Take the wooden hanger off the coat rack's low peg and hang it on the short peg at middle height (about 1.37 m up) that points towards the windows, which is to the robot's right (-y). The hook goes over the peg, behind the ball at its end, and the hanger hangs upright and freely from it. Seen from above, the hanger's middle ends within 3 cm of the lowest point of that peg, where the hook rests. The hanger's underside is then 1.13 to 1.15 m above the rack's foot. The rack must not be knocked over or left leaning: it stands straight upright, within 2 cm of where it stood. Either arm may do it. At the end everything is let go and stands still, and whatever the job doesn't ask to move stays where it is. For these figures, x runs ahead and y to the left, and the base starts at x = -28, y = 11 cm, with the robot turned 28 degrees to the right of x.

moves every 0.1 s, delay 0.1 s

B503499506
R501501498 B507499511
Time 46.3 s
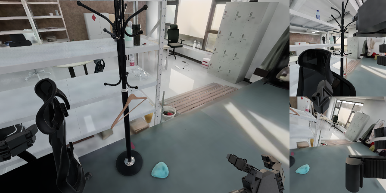C533 R604637330498536593405469510124e586636239 L388586326501537593593465513129e356616267 E500534

R501501498 B511498517
B514498519
B515498521
B515497522
B515497522
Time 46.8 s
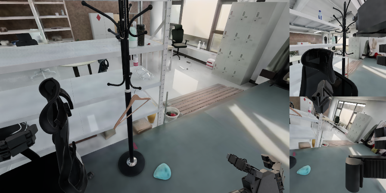C533 R605635335495536593405469507124e590634242 L389584324498537593592465516129e359614264 E500534

B515497522
B515497522
B515497522
B515497522
B514497522
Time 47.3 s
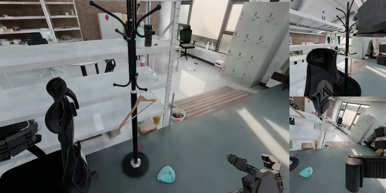C533 R605635334496536593405469508124e589634241 L389584325499537593592465515129e359614265 E500534

B514497522
B514497522
B515497522
B515497522
B515497522
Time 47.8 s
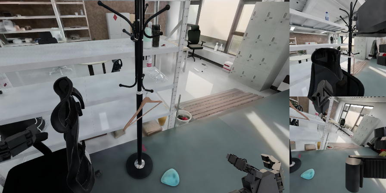C533 R603638336496536593405469508124e588637243 L388587327499537593592465515129e357616268 E500534

B515497522
B515497522
B515497522
B515497522
B515498522
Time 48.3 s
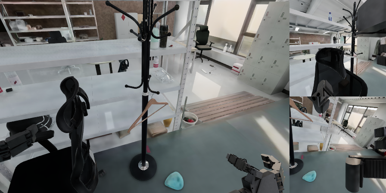C534 R607637329496536593405469508124e591635236 L391585321500537593592465514129e360615262 E500534

B515498522
B515498521
B515498522
B515498522
B515498522
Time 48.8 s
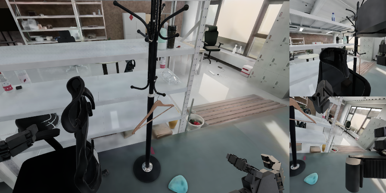C533 R601633334496536593405469508124e585632242 L385582325499537593592465515129e354612266 E500534

B515499522
B515499522
B515499522
B515499522
B515499522
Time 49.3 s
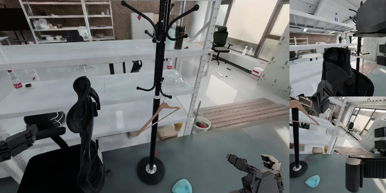C533 R605638331496536593405469508124e589636238 L390586323500537593592465514129e358616264 E500534

B515499522
B515499522
B515498522
B515498522
B515498522
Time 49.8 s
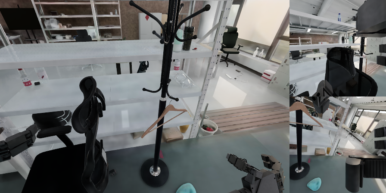C533 R603634336495536593405469507124e588632243 L388582325498537593592465516129e357612266 E500534

B515499522
B515499522
B515499522
B515499522
B515498522
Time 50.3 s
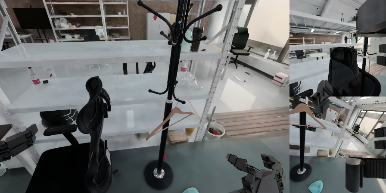C534 R602637330498536593406469510124e584636237 L387586327502537593593465512129e354615269 E500534

B515498522
B515498522
B516499522
B516499522
B516499522
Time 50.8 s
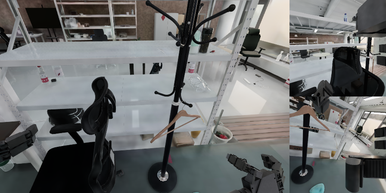C533 R603636336495536593405469507124e587634244 L387584327499537593592465515129e357614268 E500534

B515499521
B515498521
B515498522
B511499516
B508499511
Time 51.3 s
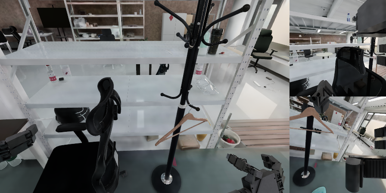C533 R606635335496536593405469508124e590634241 L390584327500537593592465514129e359613268 E500534

B504500506
hold
hold
hold
hold
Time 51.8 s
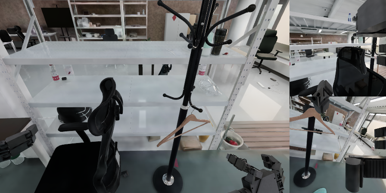C533 R607637336496536593405469509124e590635243 L391585329500537593593465514129e360615270 E500534

hold
R500499501e500500500
R498496505500498498500e500500501
R496491510501496496500e500500501
R493487514502495495500e499500503
R490483518502494494500e499500504
R487479522502492491500e498499505
R484475525502490489500e499499505
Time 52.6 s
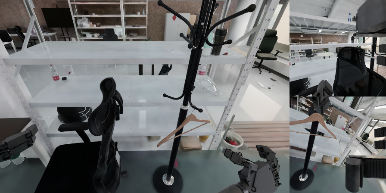C533 R601628345489534593402481496124e590635245 L391585329500537593593465514129e360615270 E500534

R481472527502489488500e499499506
R477469528502489486500e498499507
R472468528502488484500e497499508
R468467529502488482500e497499508
R464467528501488480500e497499509
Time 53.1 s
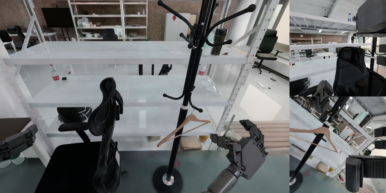C533 R589614358480535592403507476124e589635248 L391585329500537593593465514129e360615270 E500534

R460468527500487478500e498499509
R456470525500487477500e498498509
R453474524500488476500e497498510
R451478522499489474500e496498511
R449484520498489472500e497498511
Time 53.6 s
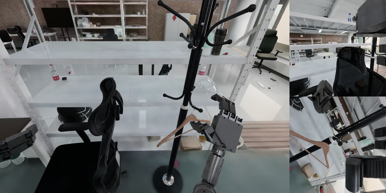C533 R564599370477544587423546456124e587634253 L391585329500537593593465514129e360615270 E500534

R449490519498490471500e497498511
R450495517498491470500e496497511
R452502516497492469500e496497511
R456509515496493469500e497497511
R460515514496494469500e497497511
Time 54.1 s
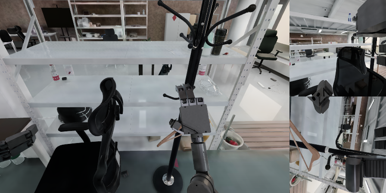C533 R538599378492556582467576444124e585633259 L391585329500537593593465514129e360615270 E500534

R465520513496496468500e496496511
R472525513495497467500e496496511
R479528513494497468500e497496511
R485530513494498469500e497496511
R492532512494500470500e497496510
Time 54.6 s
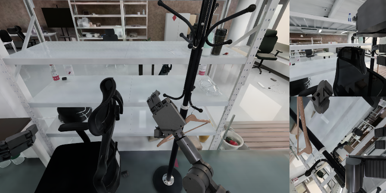C533 R524613385523558578518576438124e584631264 L391585329500537593593465514129e360615270 E500534

R499533511494501470500e497496509
R505532510493500472500e498496510
R511530509494501472500e499496510
R515529508494502474500e498496509
R520526507494503475500e497496508
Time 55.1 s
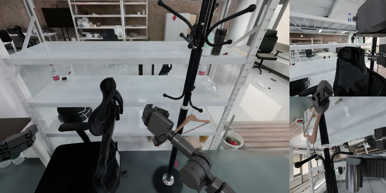C533 R528630390553545572551551431124e582629269 L391585329500537593593465514129e360615270 E500534

R522522506494504477500e497496508
R523519504494504479500e498496507
R525516503494503480500e498497506
R524513502494503483500e498497506
R522511501495504485500e498497505
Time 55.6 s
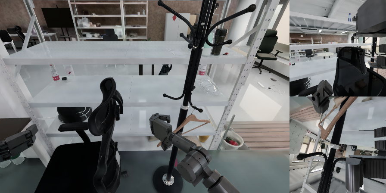C533 R540640392571528564561521423124e581627272 L391585329500537593593465514129e360615270 E500534

R520508500496503487500e498497504
R518506500497502489500e499498503
R514504500497502492500e499498503
R510502500498502494500e499498503
R506501500499501497500e500499502
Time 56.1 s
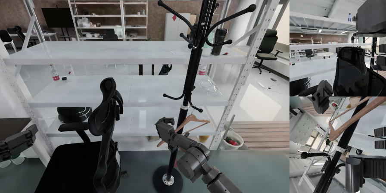C533 R549643393578517560560506420124e580626274 L391585329500537593593465514129e360615270 E500534

R502500500e500500500
hold
hold
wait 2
R502502505500501499460
R504504511500501499460
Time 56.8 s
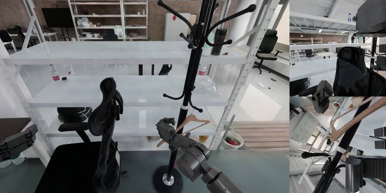C533 R550644393579516559559504419071e580626275 L391585329500537593593465514129e360615270 E500534

R505504513500501500475
R503502509500501500467
R503503508499501500515
R505505510
R505506511
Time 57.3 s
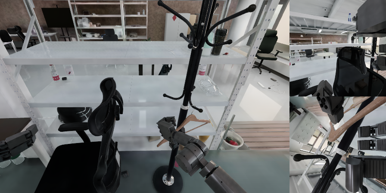C533 R551646399580517558558504419045e580624279 L391585329500537593593465514129e360615270 E500534

R506507510500501500500
R506508510
R505507509
R506507507
R507509506
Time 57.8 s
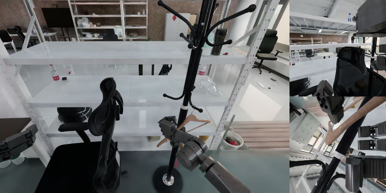C533 R554650404581517557557504418045e582622283 L391585329500537593593465514129e360615270 E500534

R505508505
R505508504
R506509504
R506510503
R504508502
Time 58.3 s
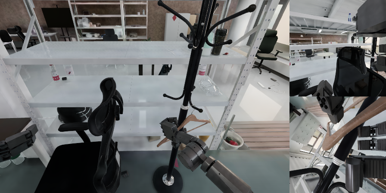C533 R557655406581517557557504418045e583622284 L391585329500537593593465514129e360615270 E500534

R504507501
R504507501
R502504501500501500460
R501501501500501500460
hold
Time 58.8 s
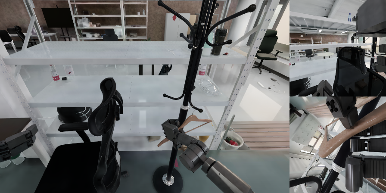C533 R559658406581517556556503417002e584622284 L391585329500537593593465514129e360615270 E500534

R500499500500500500496
hold
hold
hold
hold
R501496500498500500500
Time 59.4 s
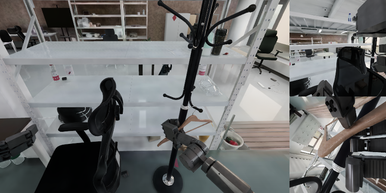C533 R559658406581517556556503417002e584621285 L391585329500537593593465514129e360615270 E500534

R502493501495500500500
R505491500496499500500
R506489498
R507491494
R507491492
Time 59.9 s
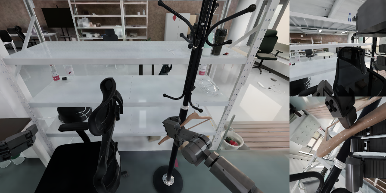C533 R562652405581519556557500418001e588622286 L391585329500537593593465514129e360615270 E500534

R504495495
R504495494
R506494491
R505496493
R505496493
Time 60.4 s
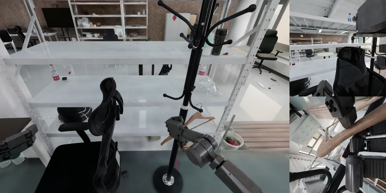C533 R564650402581519556557500418000e590624283 L391585329500537593593465514129e360615270 E500534

R506493491500499500500
R505495493
R505496492
R506494490500499500500
R505495491
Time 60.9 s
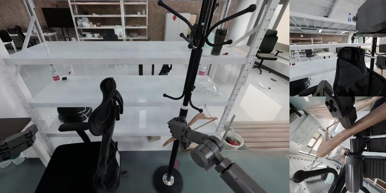C533 R567647398580520557558500418000e593626280 L391585329500537593593465514129e360615270 E500534

R505496490
R505495489
R504496490500499500500
R504496489
R504496488
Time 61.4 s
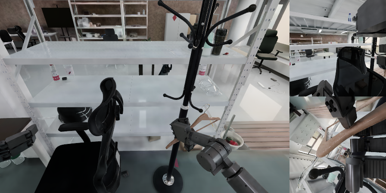C533 R569645393579520558559500419000e597629277 L391585329500537593593465514129e360615270 E500534

R503496489500499499500
R503496490e508503494
R503497490
R502497490
R502497492500499500500
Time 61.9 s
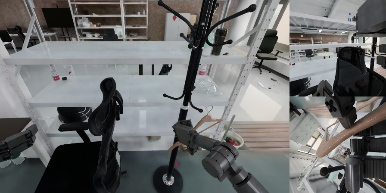C533 R571643387579519558560500420000e599630273 L391585329500537593593465514129e360615270 E500534

R502494492
R501491490
R500492491
R500490493
R500488494
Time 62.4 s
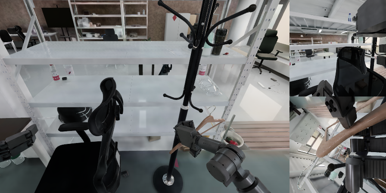C533 R571639383578519559560500420001e600631271 L391585329500537593593465514129e360615270 E500534

R501488496
R500494498
hold
hold
hold
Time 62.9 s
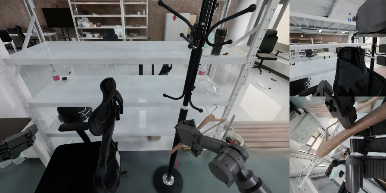C533 R571637382578519559560499420001e600630273 L391585329500537593593465514129e360615270 E500534

R501495501500499501500e503498504
R503484505499500502500e504494514
R506470508498500502500e503489526
R507457509497500502500e504483535
R507447506497499502500e505477541
R507439502498498501500e506471543
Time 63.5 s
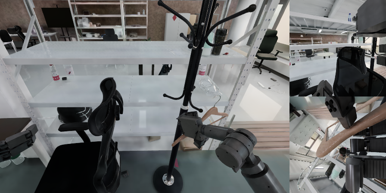C533 R574620385577525559561498421001e601624285 L391585329500537593593465514129e360615270 E500534

R507436497498497501500e506467543
R507437492499497499500e505464540
R508442488499497497500e505464535
R508451487500497496500e504467528
R507462488501497497500e503474520
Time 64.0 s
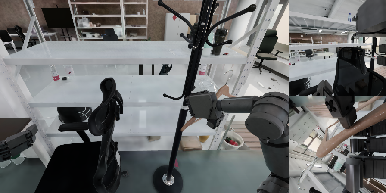C533 R578590380575524561564494424001e603609303 L391585329500537593593465514129e360615270 E500534

R505478492e502484511
R502491497e501493505
hold
hold
hold
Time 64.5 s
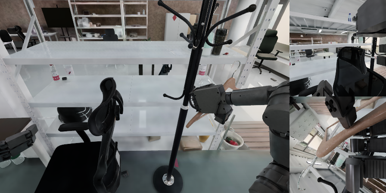C533 R580584378574523563565494425001e605603307 L391585329500537593593465514129e360615270 E500534

hold
R505499503499498499500
R510497505499496499500
R513495506500496500500
R508497503
R507497504500498500500
R510496506500496499500
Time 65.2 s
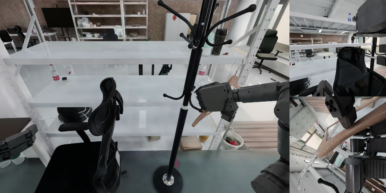C533 R584583380571523567570493429001e609601308 L391585329500537593593465514129e360615270 E500534

R512496507500496499500
R507498504
R507497504499498500500
R509496507499496500500
R511495508500496500500
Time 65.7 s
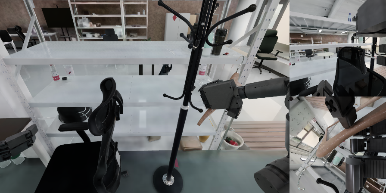C533 R589581384567523571574491433001e613598309 L391585329500537593593465514129e360615270 E500534

R507497505
R506497505500497500500
R508495508500496500500
R511495509500496500500
R506497505
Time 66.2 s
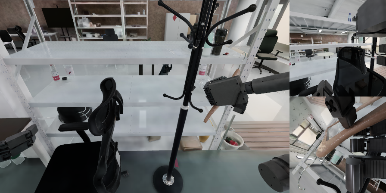C533 R594579388562523575578491438001e618595310 L391585329500537593593465514129e360615270 E500534

R506497505500497501500
R508495508500496500500
R510495510500496500500
R505497506
R505497506499498500500
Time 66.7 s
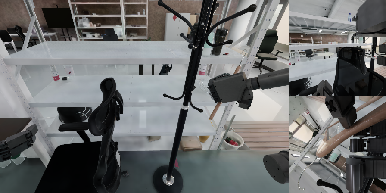C533 R598578391558523578581491443001e621591310 L391585329500537593593465514129e360615270 E500534

R507496509500496500500
R509495510500496500500
R506497506
R505496507500497501500
R505495510500496501500
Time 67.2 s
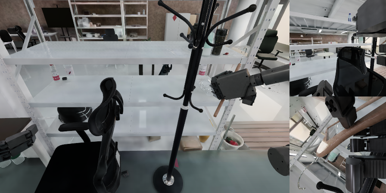C533 R600576396552523582585491449001e624587311 L391585329500537593593465514129e360615270 E500534

R507494511500496500500
R504496506
R504496506500497500500
R504495510500496500500
R505493512500496500500
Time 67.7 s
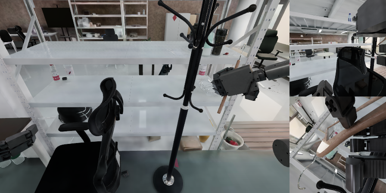C533 R603573401547523585588491454001e626581312 L391585329500537593593465514129e360615270 E500534

R503495507
R503495507499498501500
R503493510500496500500
R504492511500495500500
R502495507
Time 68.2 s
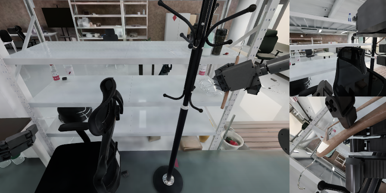C533 R605570406540523588592491461001e628572314 L391585329500537593593465514129e360615270 E500534

R501494507500498501500
R501492510500497500500
R502491511500497500500
R501494507
R501493506
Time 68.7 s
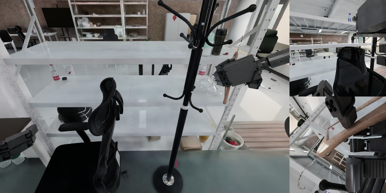C533 R605567410537524590593492464001e628562315 L391585329500537593593465514129e360615270 E500534

R501491509500498500500
R501489511
R500493506
R499497502
hold
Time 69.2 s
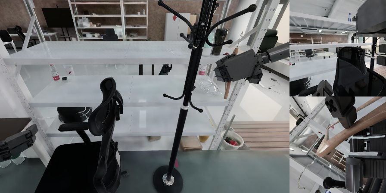C533 R606564413535524591594492466001e627553315 L391585329500537593593465514129e360615270 E500534

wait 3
R495500501500498500500
R488500502
R489499502501498500500
R489500502
R487501502500498500500
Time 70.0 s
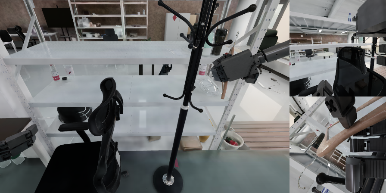C533 R602563414533523592595492468001e625552316 L391585329500537593593465514129e360615270 E500534

R488501501
R489501501500498500500
R487501501
R489501501500498499500
R489502500
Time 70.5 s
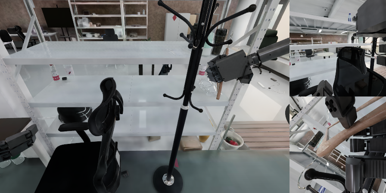C533 R595565415529522593596491473001e623553316 L391585329500537593593465514129e360615270 E500534

R488503499500498500500
R489503500
R490505500500498500500
R488507499
R490506498500498500500
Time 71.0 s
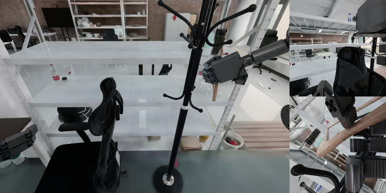C533 R589566414526522594596491475001e621555317 L391585329500537593593465514129e360615270 E500534

R490506498
R490507498500498500500
R491506499
R492506499500498500500
R492505498
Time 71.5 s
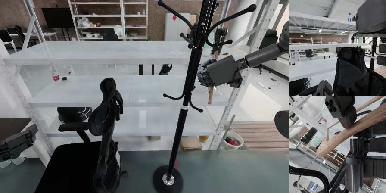C533 R585569414523521595597491478001e619559318 L391585329500537593593465514129e360615270 E500534

R492505498499499500500
R493505498500498500500
R495504499
R496505499
R495504499
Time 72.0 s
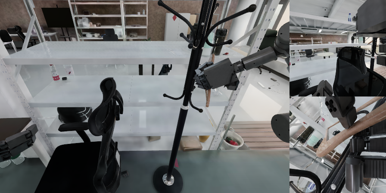C533 R581572412521522595598491481000e618562318 L391585329500537593593465514129e360615270 E500534

R495504499
R496504499500499500500
R497504499
R498502499
R499502499
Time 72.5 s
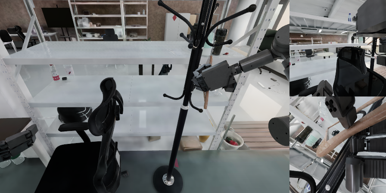C533 R579574412520522596598491482000e618564318 L391585329500537593593465514129e360615270 E500534

R499503499
R499503500
R499503500
R499502500
R499502500
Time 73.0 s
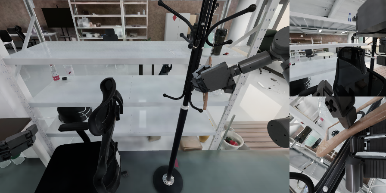C533 R579575412520522596598491482001e617566318 L391585329500537593593465514129e360615270 E500534

R499502500
R499502499
R499502499
R499503500
R499503500
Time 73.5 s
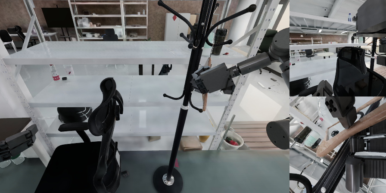C533 R578576411520522596598491482000e617567318 L391585329500537593593465514129e360615270 E500534

R499502500
R500502500
R500502500
hold
hold
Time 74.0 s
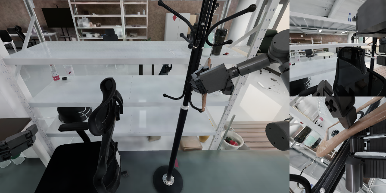C533 R578577412520521596598492482001e617568318 L391585329500537593593465514129e360615270 E500534

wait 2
R500500500499500500540
R500500500499500500540
R500500500500500500530
R499500500500500500511
R500500500500500500505
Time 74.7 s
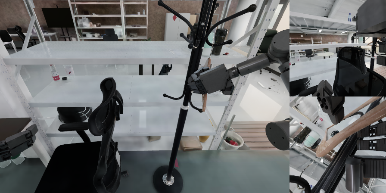C533 R578577412520522596598492481044e617568318 L391585329500537593593465514129e360615270 E500534

hold
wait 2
R498495497
R498491493
R497490491
R497490491
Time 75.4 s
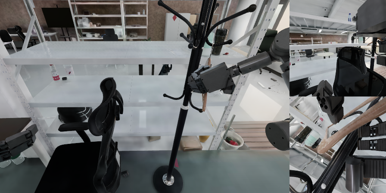C533 R577574409520522595598491481045e617568318 L391585329500537593593465514129e360615270 E500534

R498493494
R498493494
R497492491
R497492491
R497494490
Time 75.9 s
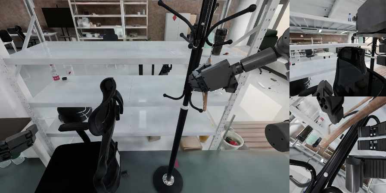C533 R576570405520522595598491481045e617570318 L391585329500537593593465514129e360615270 E500534

R497494489
R497494489
R497493489
R497492489
R497492490
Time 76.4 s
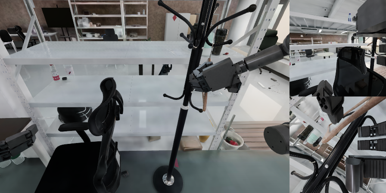C533 R574566399520522595598491481045e617571317 L391585329500537593593465514129e360615270 E500534

R497491491
R498489491
R498489492
R499488494
R499487495
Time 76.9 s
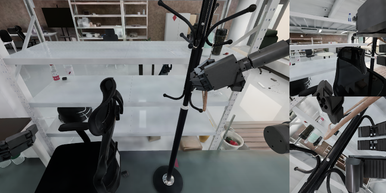C533 R574562395520522595598491481045e616570318 L391585329500537593593465514129e360615270 E500534

R499487495
R500492497
R500498499
hold
hold
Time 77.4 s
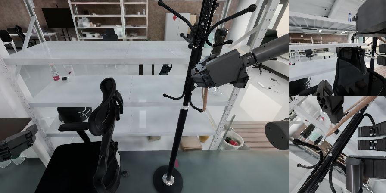C533 R573558394520522595598491481045e616568318 L391585329500537593593465514129e360615270 E500534

hold
hold
hold
hold
hold
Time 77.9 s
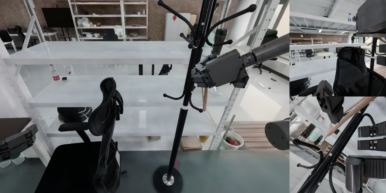C533 R573558394520522595598491481045e616568318 L391585329500537593593465514129e360615270 E500534

hold
hold
hold
hold
hold
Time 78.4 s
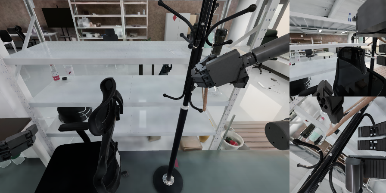C533 R573558394520522595598491481045e616568318 L391585329500537593593465514129e360615270 E500534

done
